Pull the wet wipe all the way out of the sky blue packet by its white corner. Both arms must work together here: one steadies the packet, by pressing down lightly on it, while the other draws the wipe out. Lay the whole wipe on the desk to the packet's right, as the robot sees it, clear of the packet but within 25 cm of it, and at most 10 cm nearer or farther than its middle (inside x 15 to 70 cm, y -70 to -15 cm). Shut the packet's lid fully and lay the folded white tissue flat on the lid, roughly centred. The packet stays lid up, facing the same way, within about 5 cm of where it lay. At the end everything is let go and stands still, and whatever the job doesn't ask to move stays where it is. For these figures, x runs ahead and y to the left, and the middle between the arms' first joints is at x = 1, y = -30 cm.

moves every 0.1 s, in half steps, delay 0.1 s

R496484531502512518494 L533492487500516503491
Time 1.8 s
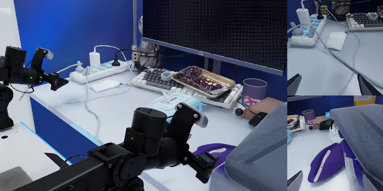C524 R537597394575528559559511420088 L426599507562533571576496436088

R490468564507524537494 L566484476500532503491
R497442579514538540491 L585470470504542501484
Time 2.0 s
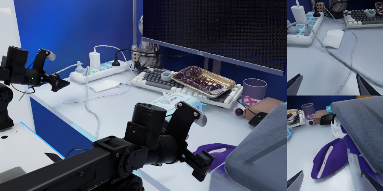C524 R535598398573538557557514419085 L430600506565537567573497431082

R502438575519546542494 L591458470507544498489
R496452575516544545490 L592462468506546500485
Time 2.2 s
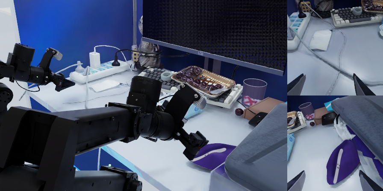C524 R534592407573546551546523414079 L437599503572539557563497423072

R491464571513540548493 L592464468504546498490
R490472573510540548490 L595468465504546498484
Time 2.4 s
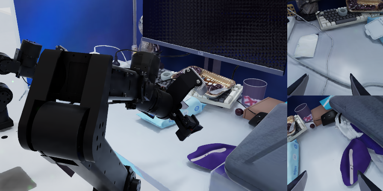C524 R533586417570557543527534410072 L447597499580540544549498413060

R486478574509540549493 L595472462506548497489
R483490574508538551491 L593480464506548497485
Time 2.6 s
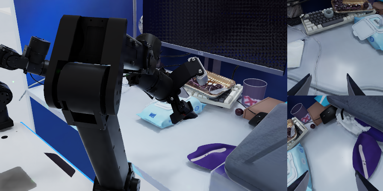C524 R533583426566566536511539409066 L456596496585542532536498407050

R483496571508536551494 L591484464504548498491
R482504570508536551492 L588488464504546498487
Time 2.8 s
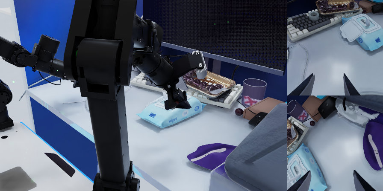C524 R532583432560573533499542409062 L462595494588542523526499403043

R481506567508536551494 L583494463504548498491
R481512567505536551492 L583502463503548500487
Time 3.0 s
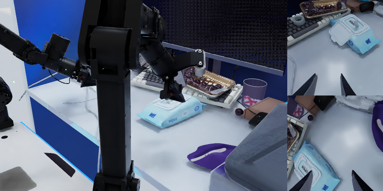C524 R530583440551581529482543412057 L470596491590543510512499401035

R482514570505534551494 L582504461503548500491
R482520570505534551492 L583508460503548500488
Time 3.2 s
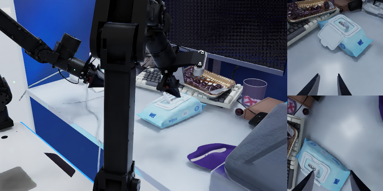C524 R529584448540588526466541415053 L478597488589545497498499400027

R479522570505534551494 L583512460501548501492
R479522573505534551492 L582516459500548503488
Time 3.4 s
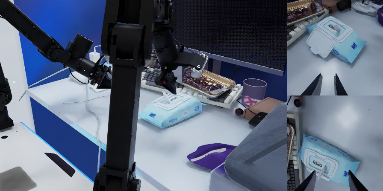C524 R527586458526593525448535422046 L488599485587546482480499402018

R477520572505534551494 L578518457500548503492
R477520572505534551492 L575520457500548503488
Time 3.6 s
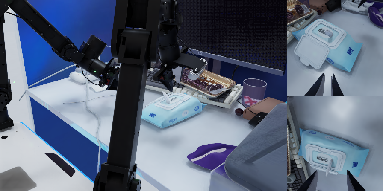C524 R526588465516595525438530427043 L494600482584547473470499405011

R477520572505534551494 L575520457500550503492
R483512539500522533500 L543512469499534501500
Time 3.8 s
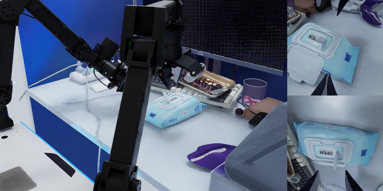C524 R525590473504596527427521435038 L502602480579548462457499410001

R490504505496510516500 L508502480499516501500
R495494490496504504500 L495494490497506500500
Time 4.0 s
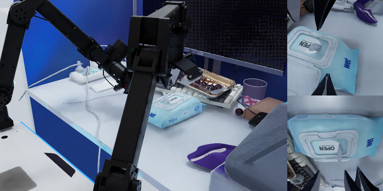C524 R524592477497596527422514440036 L506604477575549455450498414000

R498496493 L498492493
R498498493 L501490493
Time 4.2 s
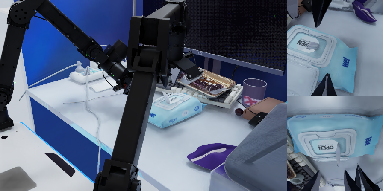C524 R523591476496596527421514440036 L506604477574549455449498414000

R498498493 L500490494
R497500494 L500494494
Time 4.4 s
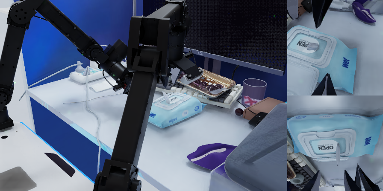C524 R523591476496596527421513440036 L506604477574549454449498414000

L498496496
hold
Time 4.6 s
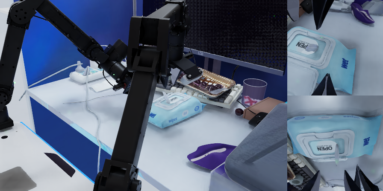C524 R523591476496596526421513441036 L506604477574548453448497415000

hold
hold
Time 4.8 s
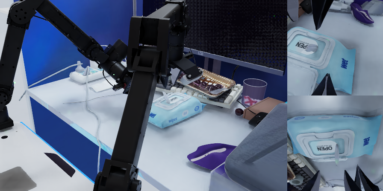C524 R523592476496596526420513441036 L506604476574548453448497415000

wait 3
L505508486500502500500
L510516474
L510522474500502500500
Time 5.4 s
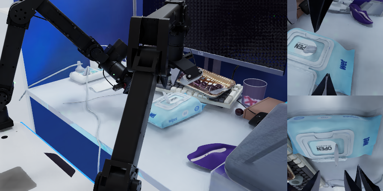C524 R523592476496596526420512441036 L506603475574548452446498416000

L508532486
L507536495501498501500
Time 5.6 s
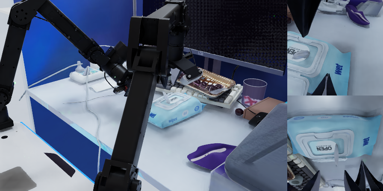C524 R523592476496596526420512441036 L507605472573547450445498417000

L506534497
L504530498
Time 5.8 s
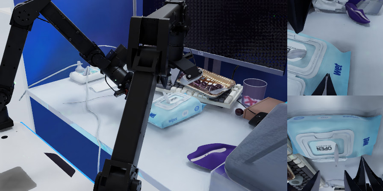C524 R523592476496596526420512441036 L507607471573547450444498417000

L503528503
L503532506
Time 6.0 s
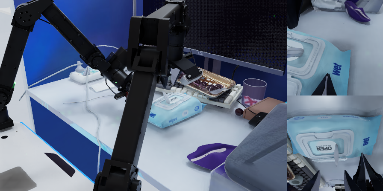C524 R523592476496596526420512441036 L508609470573547450444499417000

L500534506
L500532506
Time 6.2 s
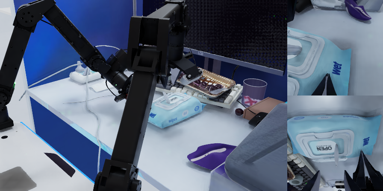C524 R523592476496596526420513441036 L508610470573546450444499417000

L499528507502496504500
L498526509502494507500
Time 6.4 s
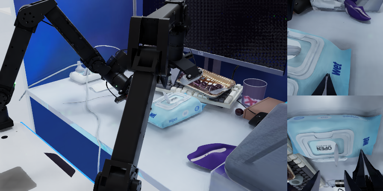C524 R523592476496596526420513441036 L508611470573545449443500418000

L498526509500494508500
L498528509502494510500
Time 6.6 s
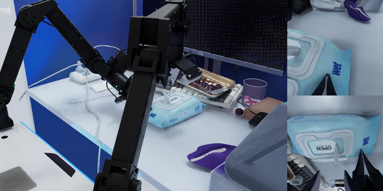C524 R523592476496596526420513441036 L508611470573545449443500418000

L496528510503494508500
L495528509503494508500
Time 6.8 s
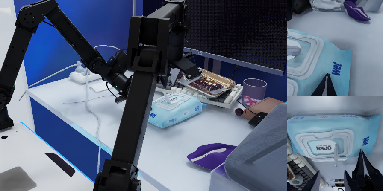C524 R523592476496596526421513441036 L508611470573544449443500418000

L495524509500494508500
L495524509500494508500
L496524510503494508500
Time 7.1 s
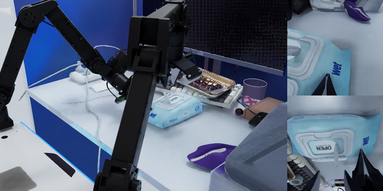C524 R523592476496596526421513441036 L508611470573544448443500418000

L496522507503494508500
L496522507503494508500
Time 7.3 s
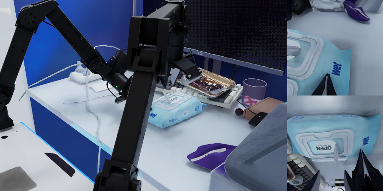C524 R523592476496596526421513441036 L508611470573544448442499418000

L496522507502494510500
R493526502 L496520507502494510500
R483550503 L496520507503494508500
R485560513 L496520507503494508500
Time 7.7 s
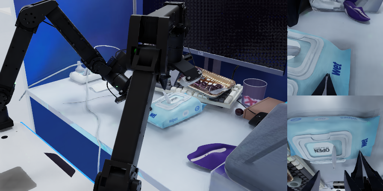C524 R522595475496597525420512441036 L508611470573544448442499418000

R494554521 L496520507503494508500
R501536520 L495520509502494507500
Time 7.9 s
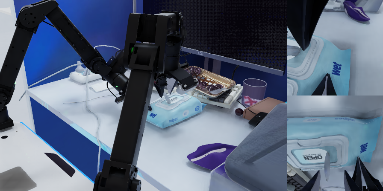C524 R520601475495597524421511440036 L508611470573544448442499418000

R502526515 L495520509502494507500
R502516510501498499465 L496518507503494508500
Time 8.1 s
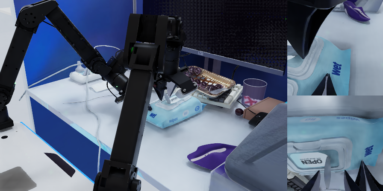C524 R520603477496597526421512441036 L508611470573544448442499418000

R502510507501498499465 L496518507503494508500
R502508504500500500479 L495518509503494508500
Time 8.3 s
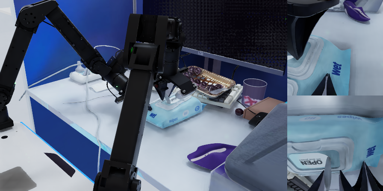C524 R520604477496596526421513441015 L508611470573544448442499418000

R499510501499500501495 L495518509503494508500
R499510501499498501495 L496516507503494508500
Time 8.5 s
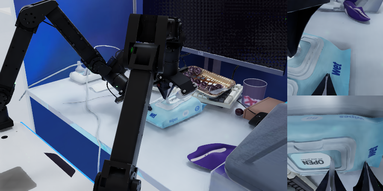C524 R521604477497596527421514441007 L508611470573544448442499418000

R499510501499498501495 L495516509502492507500
R501480499 L496516507502492507500
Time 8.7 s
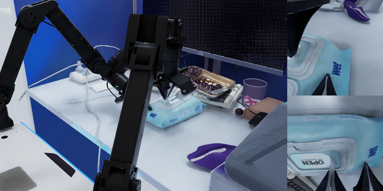C524 R521604477497596526421514441007 L508611470573544448443499418000

R504450496 L496516507502494507500
R508426491507500498495 L496514507502494507500
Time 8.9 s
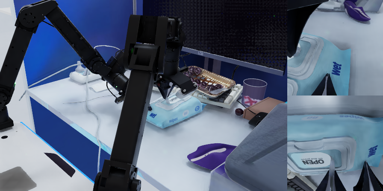C524 R521602478496596526421513440007 L508611470573544449443499418000

R508422488514500497495 L496514507502494507500
R508414488521500495495 L496514507502494507500
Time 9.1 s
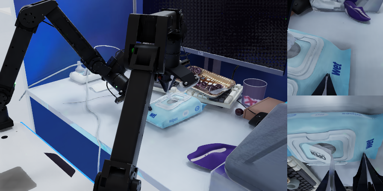C524 R521596477497596528421515441007 L508611470573544449443499418000

R511402491524500495495 L496514507502494507500
R513398495525500493495 L496512507502494507500
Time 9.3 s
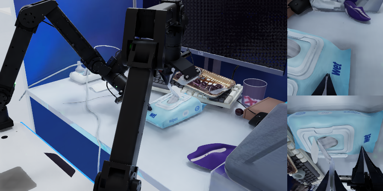C524 R522588476499594534421520442007 L508611470573544449443499418000

R513398495525498493495 L496512507502496507500
R510398493524498495495 L496512507502496507500
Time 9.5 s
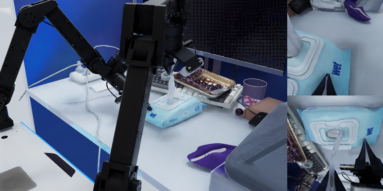C524 R524577475501590543422527444007 L508611470573545449443499418000

R511396491524498495495 L496512507502496507500
R510398490522500493495 L496512507502496507500
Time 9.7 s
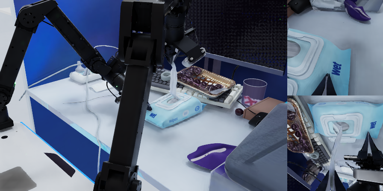C524 R524570475502588548422531446007 L508611470573545449443499418000

R510398490524498492495 L496510507502496507500
R505434491515498495495 L496510507502496504500
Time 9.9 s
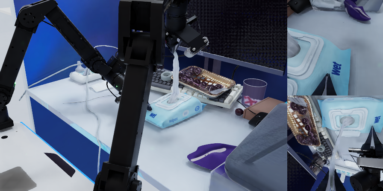C524 R525561474504584554423537448007 L508611470573545449443498418000

R501470496507498498495 L496510507502494504500
R500494497 L496508504502496504500
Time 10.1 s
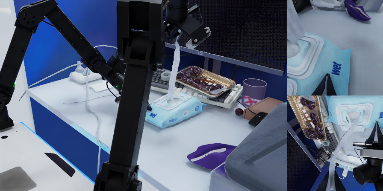C524 R526555474505582557423540450007 L508611470573546449443498418000

R500494500 L497508506502496504500
R500496503 L497508506
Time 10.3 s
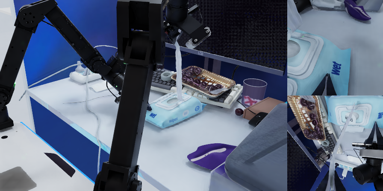C524 R526555473505582557423540449007 L508611470573546449443499418000

R502496504 L499506504
R502498504 L499506504
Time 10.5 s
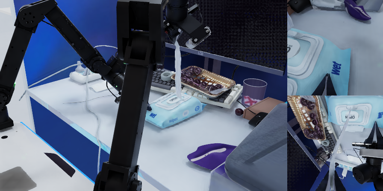C524 R526555473505582557423540449007 L508611470573546449443499418000

R503498503 L497506506
L497506506
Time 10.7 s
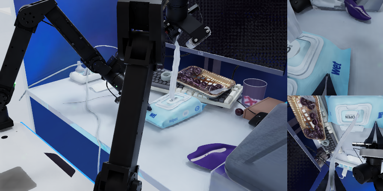C524 R526555473505582557424540449007 L508611470573546449444499417000

L499506504
R535502483495508487495 L497494506
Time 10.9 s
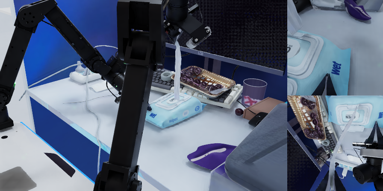C524 R526554473505582558424540449007 L508611470573546449444499417000

R569506463488516478495 L497482506
R590510450482522470495 L492478512
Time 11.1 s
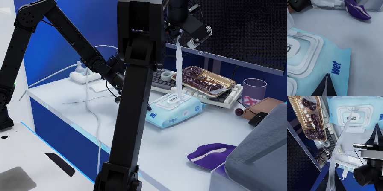C524 R531556472511583555424543451007 L507611470572548450445498417000

R591510445482524467495 L491472516
R580520449476520473495 L484474523
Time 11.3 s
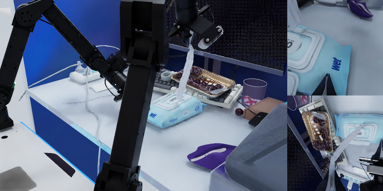C524 R538557468520584550425546453007 L506611471572550452446496416000

R573528456472516480495 L477476525500504492500
R562546459467514489495 L477478522498508490500
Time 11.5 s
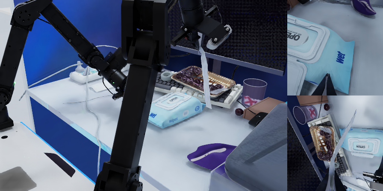C524 R545558464529585544426549455007 L504611475572552454449496414000

R549562461463512493495 L479474516495510487500
R530566471472508498495 L486474506495504487500
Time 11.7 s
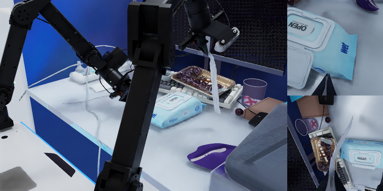C524 R551563461533588534425547453007 L501612479572553456450496414000

R515564481482504502495 L494474497497496489500
R510564490489502503495 L504472496498488490500
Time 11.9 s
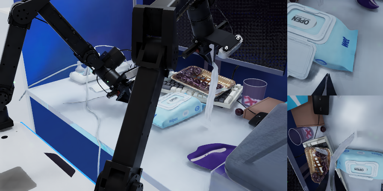C524 R553570459533591526424542450007 L499613480572553456451496413000

R507556495493500502495 L510472501500482489500
R504554498494500503495 L510472501498480490500
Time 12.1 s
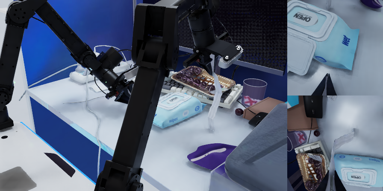C524 R553577458532592522423538449007 L498613480574554461456496410000

R504556498495500506495 L513472501500480492500
R513556504495500506495 L513472501500478492500
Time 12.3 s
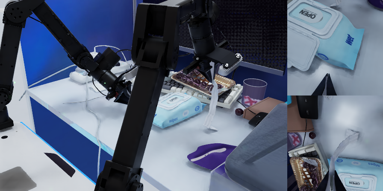C524 R553583459530593520423536448007 L497614481577555467463496407000

R519560509495500506495 L511474500500478492500
R520564511495500506495 L513476498500478492500
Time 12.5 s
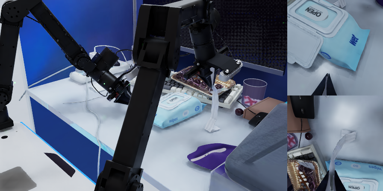C524 R554587460528594519422534447007 L497614481578557475471497404000

R517562508495500506495 L515474498500478492500
R509562502495500506495 L515474498498478490500
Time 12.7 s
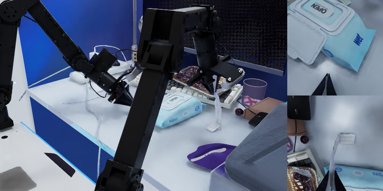C524 R557594460526595518421532447007 L497615482579559482480497402000

R500564497495500506495 L514474499498478490500
R487560491495500506495 L515476498498478490500
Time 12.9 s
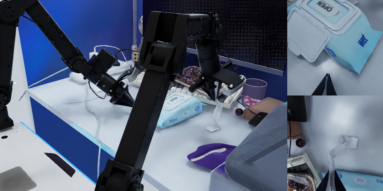C524 R558599461525595517421530447007 L497615482580560489488498401000

R482552487496500504495 L517474497501478490500
R477544484496502504495 L517474497501478490500
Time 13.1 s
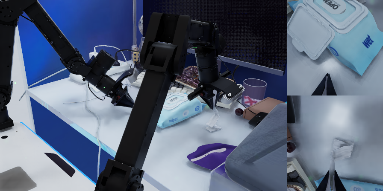C524 R556606459522596514420527446007 L497616483579561497497499400000

R474534484499502504495 L515476498498478490500
R472528483 L515476498498478490500
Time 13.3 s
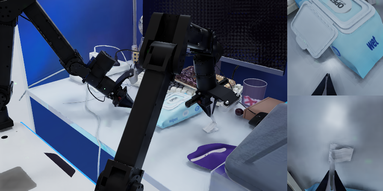C524 R554611458521597513420524446007 L497616483579562505505501400000

R472526483500502503495 L514476497498478490500
R474522484499502501495 L515476495498478490500
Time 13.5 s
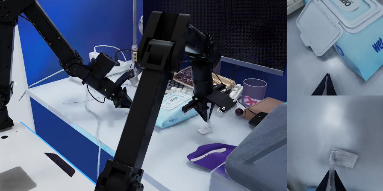C524 R552615456519597513419523446007 L496617483577562512513502401000

R474520484 L517478497497478492500
R484510488 L517478494497488492500
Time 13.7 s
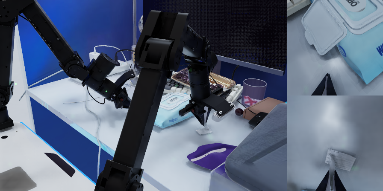C524 R549617455519597512419523445007 L496617484576563519522503402000

R494498495 L517478494495498490500
R497496494 L518478492497504489500
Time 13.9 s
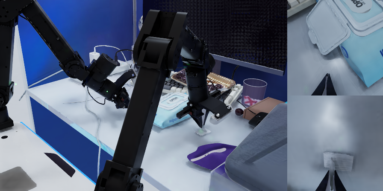C524 R548618454519597513419523446007 L496616484574563523526504404000

R497496494 L519478491497504489500
R497498494 L519478491497504489500
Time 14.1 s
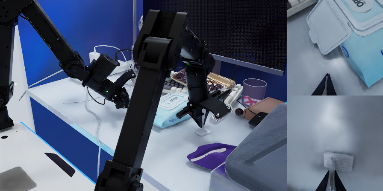C524 R548618454519597513419523446007 L496617484574563523527504404000

R497498494 L518478489497506489500
R497498494 L515480489495506490500
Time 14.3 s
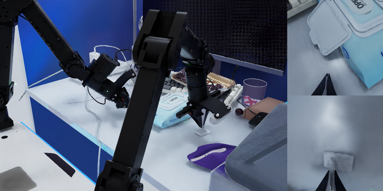C524 R548618454519597513419523446007 L497616484575562523527503404000

R498498496 L511486494497504494500
L506490497
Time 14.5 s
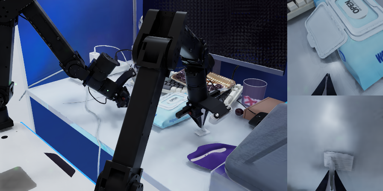C524 R547618454519597512419523446007 L498615483577561521525502403000

L503494500
hold
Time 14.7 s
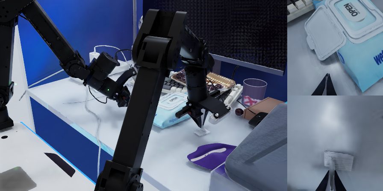C524 R547618454519597512419522446007 L498614483577560521525501403000

hold
hold
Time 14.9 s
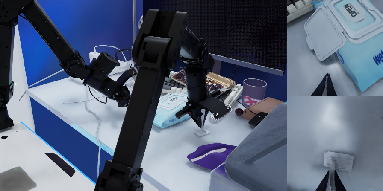C524 R548618454519597512419523446007 L498614483577560520525501403000

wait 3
R499500499499500501514 L513510498500500497500
R497500497499500501510 L525520499
R488496492500500500519 L531522504500502497500
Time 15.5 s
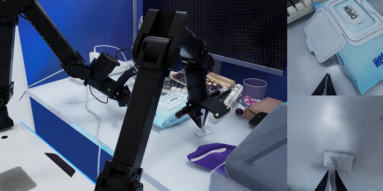C524 R547618453519598511419522446013 L500614483578559520525501403000

R483494489501500501512 L531518507
R478466488503500500512 L529506513
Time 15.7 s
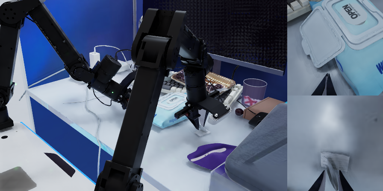C524 R546617452519598511419521446024 L503616483578559520524500403000

R477444490503500500506 L523500519
R475436477497492497510 L511486515
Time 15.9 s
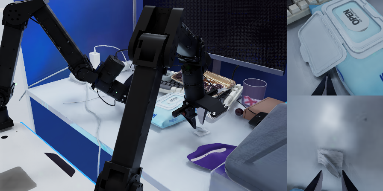C524 R544614451519598512419522446031 L506616484579558519524499403000

R475442466493486496508 L498476511
R475456447484476494512 L495456512
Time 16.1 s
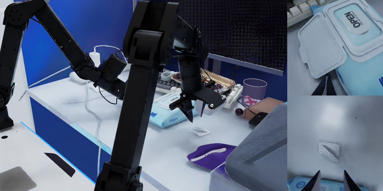C524 R542607449519597512420523444037 L507615486579559519524499403000

R472466436478468491509 L498440511
R472470430477462490513 L510436507
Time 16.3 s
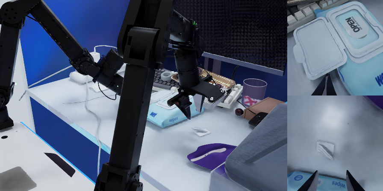C524 R539603444521597509425522437044 L506611486579559519524499403000

R473468429478460488509 L518440501502500504500
R475468430477460487514 L526454489500500508500
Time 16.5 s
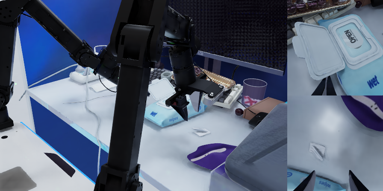C524 R536599437523597505434520428052 L508604487579558519524499403000

R475468430477460487510 L532462480499500513500
R475470430475460488513 L538480470496500516500
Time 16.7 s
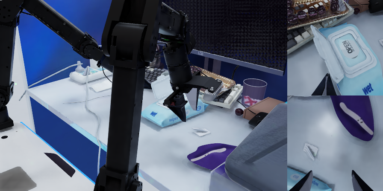C524 R533595429528596502447517417063 L513596486579559518523500403000

R477470430475462488509 L540496469496498519500
R476470432475462488513 L540514466498498520500
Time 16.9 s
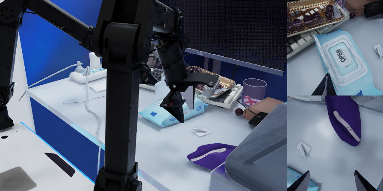C524 R531592424530595499455514412069 L516594483577561518523499403000

R475470430475462488509 L543522466498498520500
R475468430475460488513 L544534470499498518500
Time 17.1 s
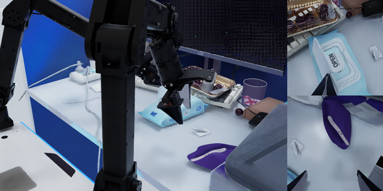C524 R528589418534594497466509407077 L521594480574565517523499403000

R477468430475460488510 L541542473498498517500
R488482457483476492506 L532544480499498513500
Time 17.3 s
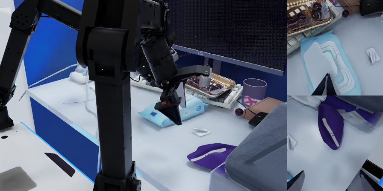C524 R525586411538592496478504403085 L526597477571568517523500403000

R498496482490490496500 L524542489500498508500
R503504497 L515536498500498506500
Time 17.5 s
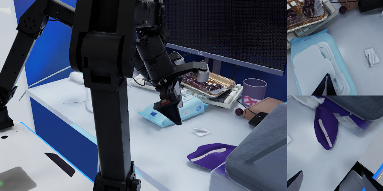C524 R524584408540591495484501401087 L529600475569570516523499403000

L511532502
L506520503
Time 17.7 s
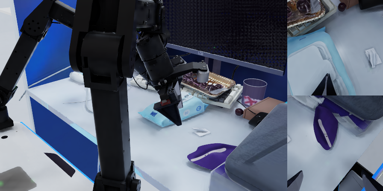C524 R524584408540591494485500401087 L531603474568571515523499403000

L503510503
L502504504
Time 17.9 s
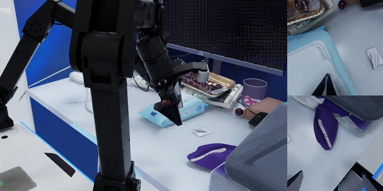C524 R524584407541591494485500401087 L531605474568572515523499403000

L500504503
L500504503
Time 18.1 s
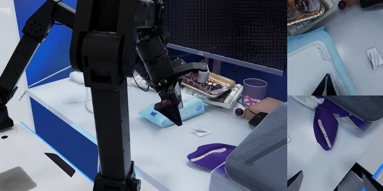C524 R524584407541591494485500401087 L531605474568572515523499403000

L500504503
L500504503
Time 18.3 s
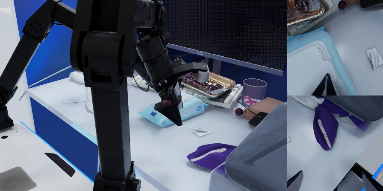C524 R524584407541591493485499401087 L531605474568572516523499403000

hold
hold
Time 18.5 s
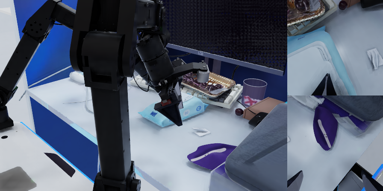C524 R524584407541591493485499401087 L532605475568572516523500403000

hold
L500504500
L500508500
L499510499
L499512499
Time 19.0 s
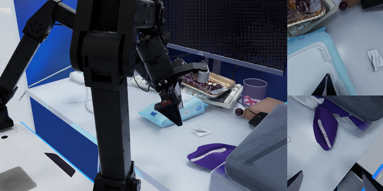C524 R524584407541591493485499401087 L532605475568571517524500403000

L496516499
L496518499
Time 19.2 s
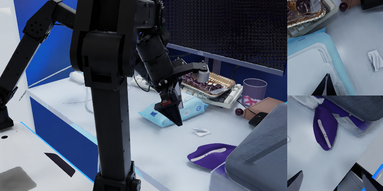C524 R524584407541591493485499401087 L532605475569571517524500403000

L500500500500500500500
L500500500
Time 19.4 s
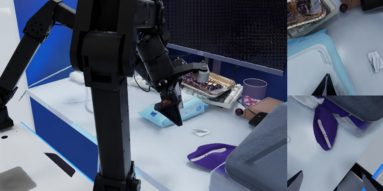C524 R524584407541591493485499401087 L533605475569570517524500403000

hold
hold
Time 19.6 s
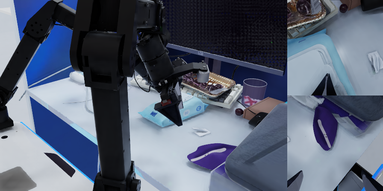C524 R524584407541591493485499401087 L533605475569570517524500403000

L497504497
L499504499
L479480516499498504500
L463456534498496509500
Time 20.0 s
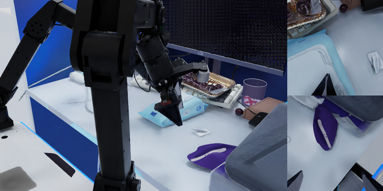C524 R524584407541591493485499401087 L532605475569570517524500403000

L443452556496496510514
L436458569496496507511
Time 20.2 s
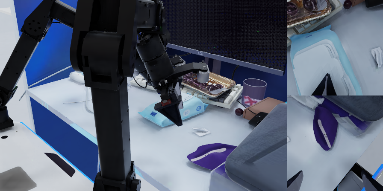C524 R524584407541591493485499401087 L528602479566573518526500403002

L422484575496498510523
L415502577496498513515
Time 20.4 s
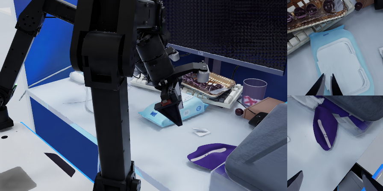C524 R524584407541591493485499401087 L522598487563575519529499404015

L415502577496498510523
L417498578498500509516
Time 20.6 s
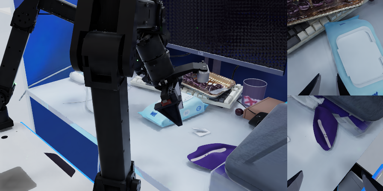C524 R524584407541591493485499401087 L513599495559578519531499405030

L417498578498500509524
L418500577496500510516
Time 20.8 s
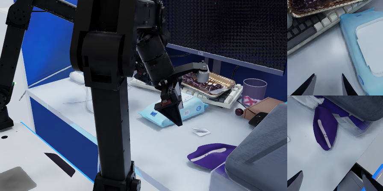C524 R524584407541591493485499401087 L505599503557580519533499406045

L417502575496500510523
L417504575496500510516
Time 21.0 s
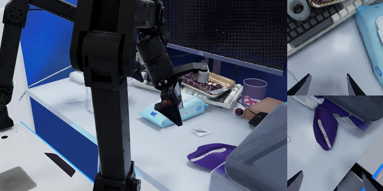C524 R524584407541591493485499401087 L497599511553583519535499406060

L418508574496500510524
L422514570496500510517
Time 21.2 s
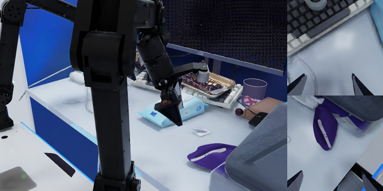C524 R524584407541591493485499401087 L489600519550585519536500407075

L430522558495502509510
L442526548496502507500
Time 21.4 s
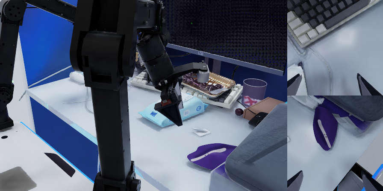C524 R524584407541591493485499401087 L482602527546587519538500408087

L452534540496502507500
L455544537495502509500
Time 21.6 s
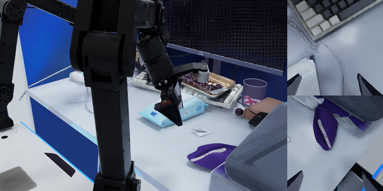C524 R524584407541591493485499401087 L476604532544588519539500408087

L455548537495500509500
L453548539496500507500
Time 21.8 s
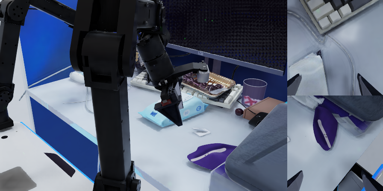C524 R524584407541591493485499401087 L472608536541590518540500408087

L474528522
L495508506
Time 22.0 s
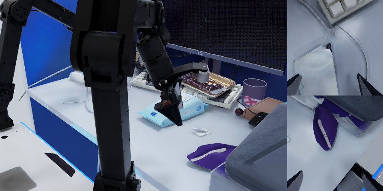C524 R524584407541591493485499401087 L467613539537591517541500409087

L507498495498506496500
L507498495
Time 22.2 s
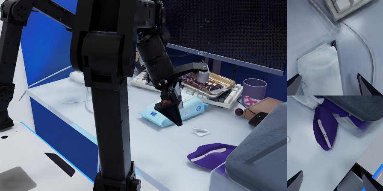C524 R524584407541591493485499401087 L466613540537591517541501409087

L506498497
L506498497
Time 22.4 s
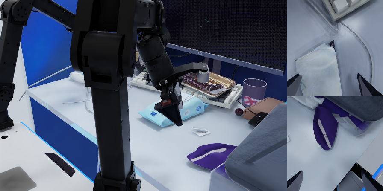C524 R524584407541591493485499401087 L467614540538591516540500408087

L504498498
hold
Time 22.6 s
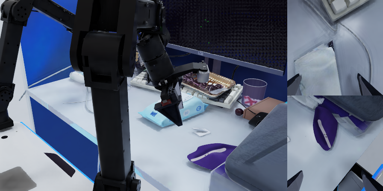C524 R524584407541591493485499401087 L467613540538591516540499408087

hold
hold
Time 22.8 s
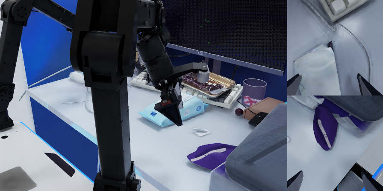C524 R524584407541591493485499401087 L467613539539591516539499408087

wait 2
L503508511500498500500
L508516521501496499500
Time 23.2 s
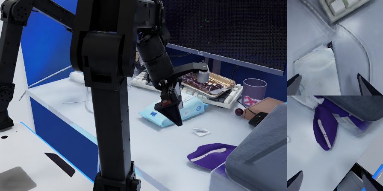C524 R524584407541591493485499401087 L467613540539591516539499408087

L505526518
L503528511
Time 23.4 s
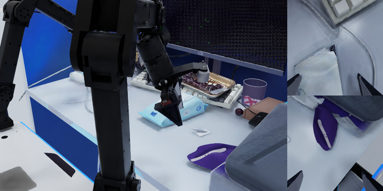C524 R524584407541591493485499401087 L468615542539590516540499408087

L502526504
L497524500
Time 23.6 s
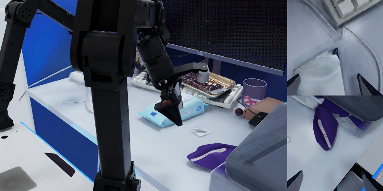C524 R524584407541591493485499401087 L469618543540590517540500408087

L497520500
L497516500
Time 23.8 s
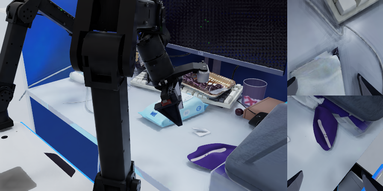C524 R524584407541591493485499401087 L469620543540590517540500408087

L497510497
L497506497
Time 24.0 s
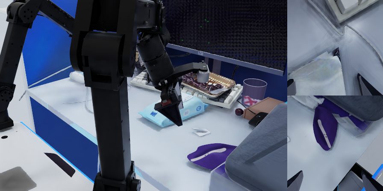C524 R524584407541591493485499401087 L469620543540590517540500408087

L496506499500498503460
L494506497500498503460
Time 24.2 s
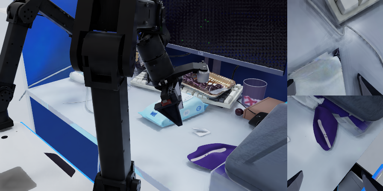C524 R524584407541591493485499401087 L469620543540590517540499408081

L493506499500498503472
L493506499500498503484
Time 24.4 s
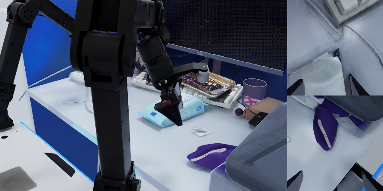C524 R524584407541591493485499401087 L469620543541590517540499408063

L493506499500498503484
L493506499499498504484
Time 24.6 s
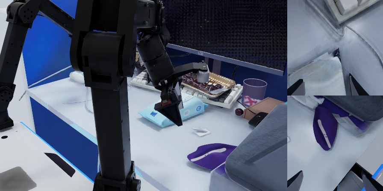C524 R524584407541591493485499401087 L469620543541590517540499408062

L494498500
L497488497
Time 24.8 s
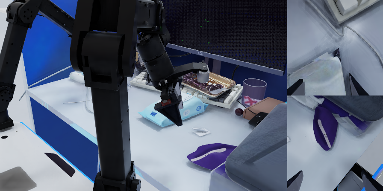C524 R524584407541591493485499401087 L469620543541590517540499408062

L511478488
L526470481
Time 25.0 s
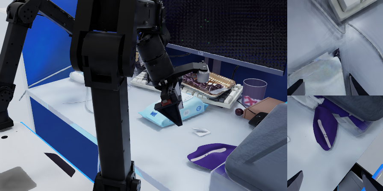C524 R524584407541591493485499401087 L468620543538591517541500409062

L537458474
L539448473
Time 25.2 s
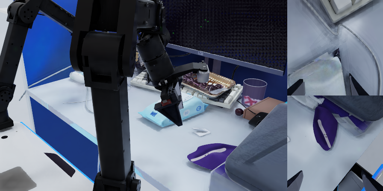C524 R524584407541591493485499401087 L471618540537592516540500409062

L537438469
L535432465
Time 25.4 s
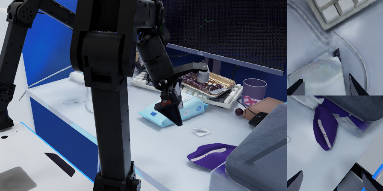C524 R524584407541591493485499401087 L473615538537591517540500408062

L525452476
L512474492
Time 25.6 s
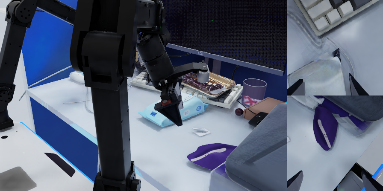C524 R524584407541591493485499401087 L476610535537591517540501408062

L503488500
L504488501
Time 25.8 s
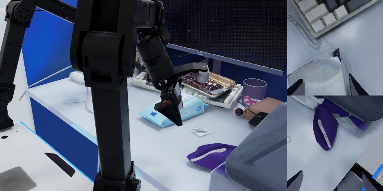C524 R524584407541591493485499401087 L477609534537591517540500408062

L507486501
L507486501
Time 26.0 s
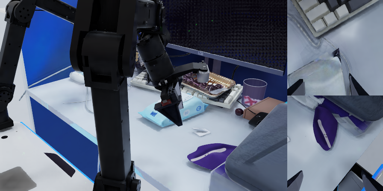C524 R524584407541591493485499401087 L477609534537591517540500409062

L506488500
L504492498
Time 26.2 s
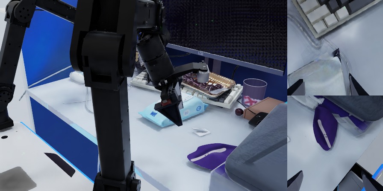C524 R524584407541591493485499401087 L477608534537591517541501409062

L504494498
L503498500
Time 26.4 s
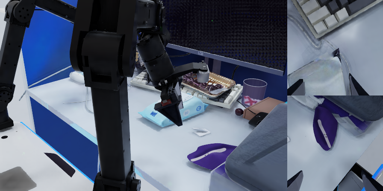C524 R524584407541591493485499401087 L477608534538591517541500409062

hold
hold
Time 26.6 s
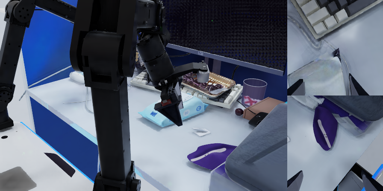C524 R524584407541591493485499401087 L477608534538591517540500409062

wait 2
L529478475501500496490
L559456448501498493490
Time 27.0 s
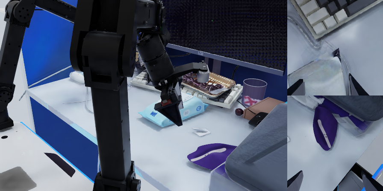C524 R524584407541591493485499401087 L478607534539591517541500409062

L577444432500498492490
L574446432500496494490
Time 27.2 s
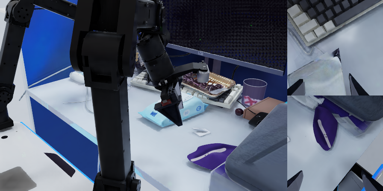C524 R524584407541591493485499401087 L485602528542589517540499408062

L568460435498494496490
L568472438500492497490
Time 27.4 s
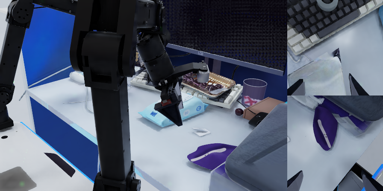C524 R524584407541591493485499401087 L493596521545587517540497408062

L572488433500494497490
L574494432500494497490
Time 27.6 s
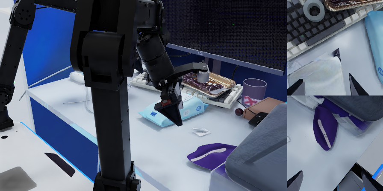C524 R524584407541591493485499401087 L500593515547586517540496409062

L578504430500494497490
L579510432501494499490
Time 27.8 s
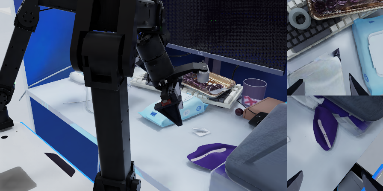C524 R524584407541591493485499401087 L508592507549585517541495409062

L581514430501494499490
L579514432501494499490
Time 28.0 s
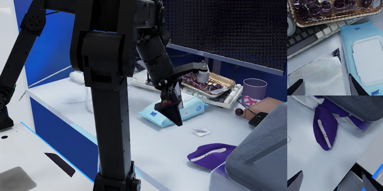C524 R524584407541591493485499401087 L516592500550585517541495409062

L579514432500494497490
L579514432500494497490
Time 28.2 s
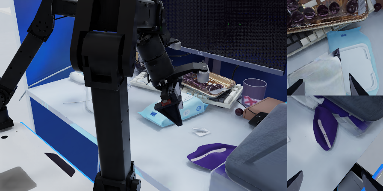C524 R524584407541591493485499401087 L527593491552584517541493409062

L564522442501494499490
L551530454503494500490
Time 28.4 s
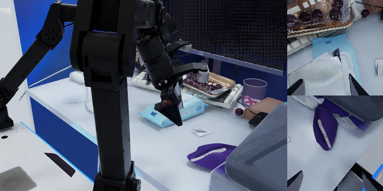C524 R524584407541591493485499401087 L533593485553583517541492409062

L526544481504494501490
L508552500503496503490
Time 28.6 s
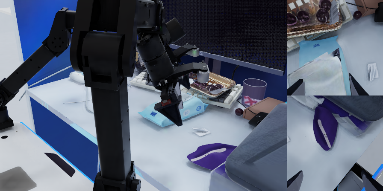C524 R524584407541591493485499401087 L537596481554583517542492409062

L502540507
L505524507
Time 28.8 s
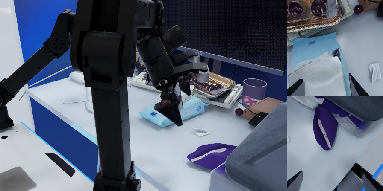C524 R524584407541591493485499401087 L537601480552583517542492410062

L505510507
L503504506
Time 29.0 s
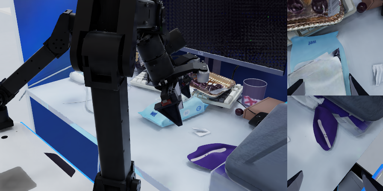C524 R524584407541591493485499401087 L537602481552583518542492410062

L502504504503498500527
L500504506503498500527
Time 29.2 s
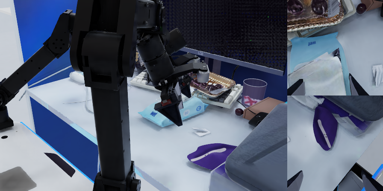C524 R524584407541591493485499401087 L537602481553583518542492410068

L499504504503498500520
L499504504
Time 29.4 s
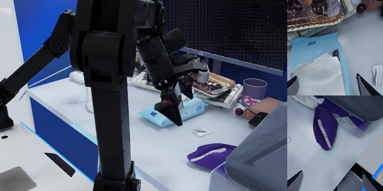C524 R524584407541591493485499401087 L537603481553583518543492410086

hold
L503496503
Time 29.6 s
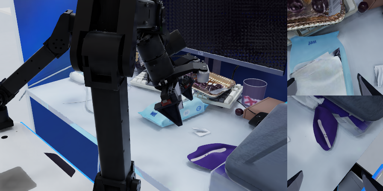C524 R524584407541591493485499401087 L537603481552583518543493410087

hold
L490474499
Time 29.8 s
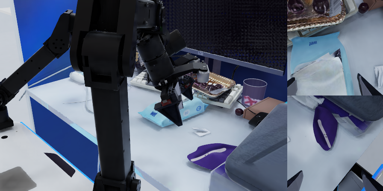C524 R524584407541591493485499401087 L537603481553583519543493410087

L477454498
L456440495501500493500
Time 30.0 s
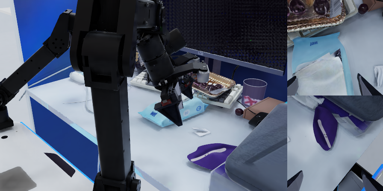C524 R524584407541591493485499401087 L536599481553583519543493410087

L442444492502500486500
L430452490503500476500
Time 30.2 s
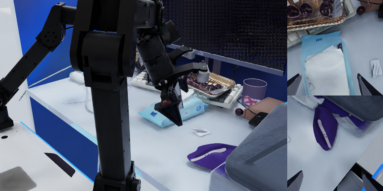C524 R524584407541591493485499401087 L529594481555581520543493410087

L423454489504500466500
L420452489504500463500
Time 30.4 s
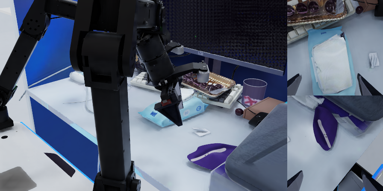C524 R524584407541591493485499401087 L523592480559578520543491410087

L426450489504500460500
L459466492503500473500
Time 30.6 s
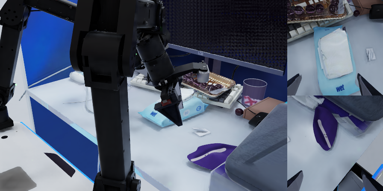C524 R524584407541591493485499401087 L514587479568571521541487410087

L491484498501500487500
L506498500
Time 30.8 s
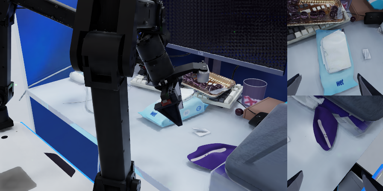C524 R524584407541591493485499401087 L510584478573565522540485410087

L503504500
L501504501
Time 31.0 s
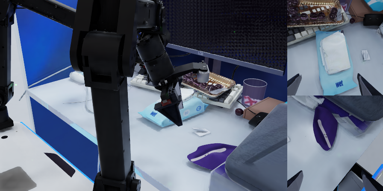C524 R524584407541591493485499401087 L511584478574564522540485410087

L501504501
hold
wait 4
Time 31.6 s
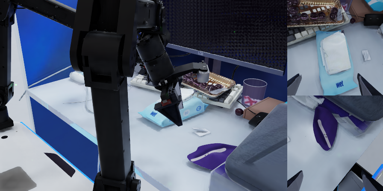C524 R524584407541591493485499401087 L511584478573564522540485410087

hold
hold
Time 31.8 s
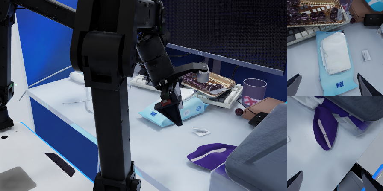C524 R524584407541591493485499401087 L511584478573564522541485410087

hold
hold
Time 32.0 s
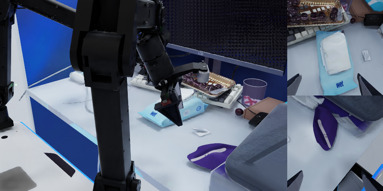C524 R524584407541591493485499401087 L511584478573564522541485410087

hold
hold
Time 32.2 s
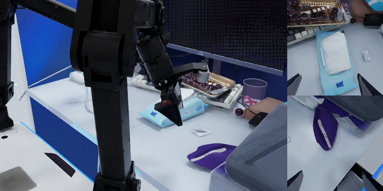C524 R524584407541591493485499401087 L511584478573564522541485410087

hold
hold
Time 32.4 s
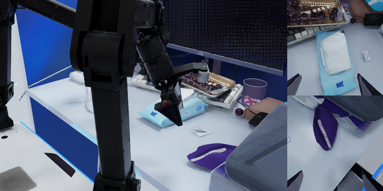C524 R524584407541591493485499401087 L511584478573564522541485410087

hold
hold
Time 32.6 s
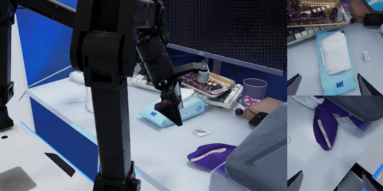C524 R524584407541591493485499401087 L511584478573564522541485410087

done
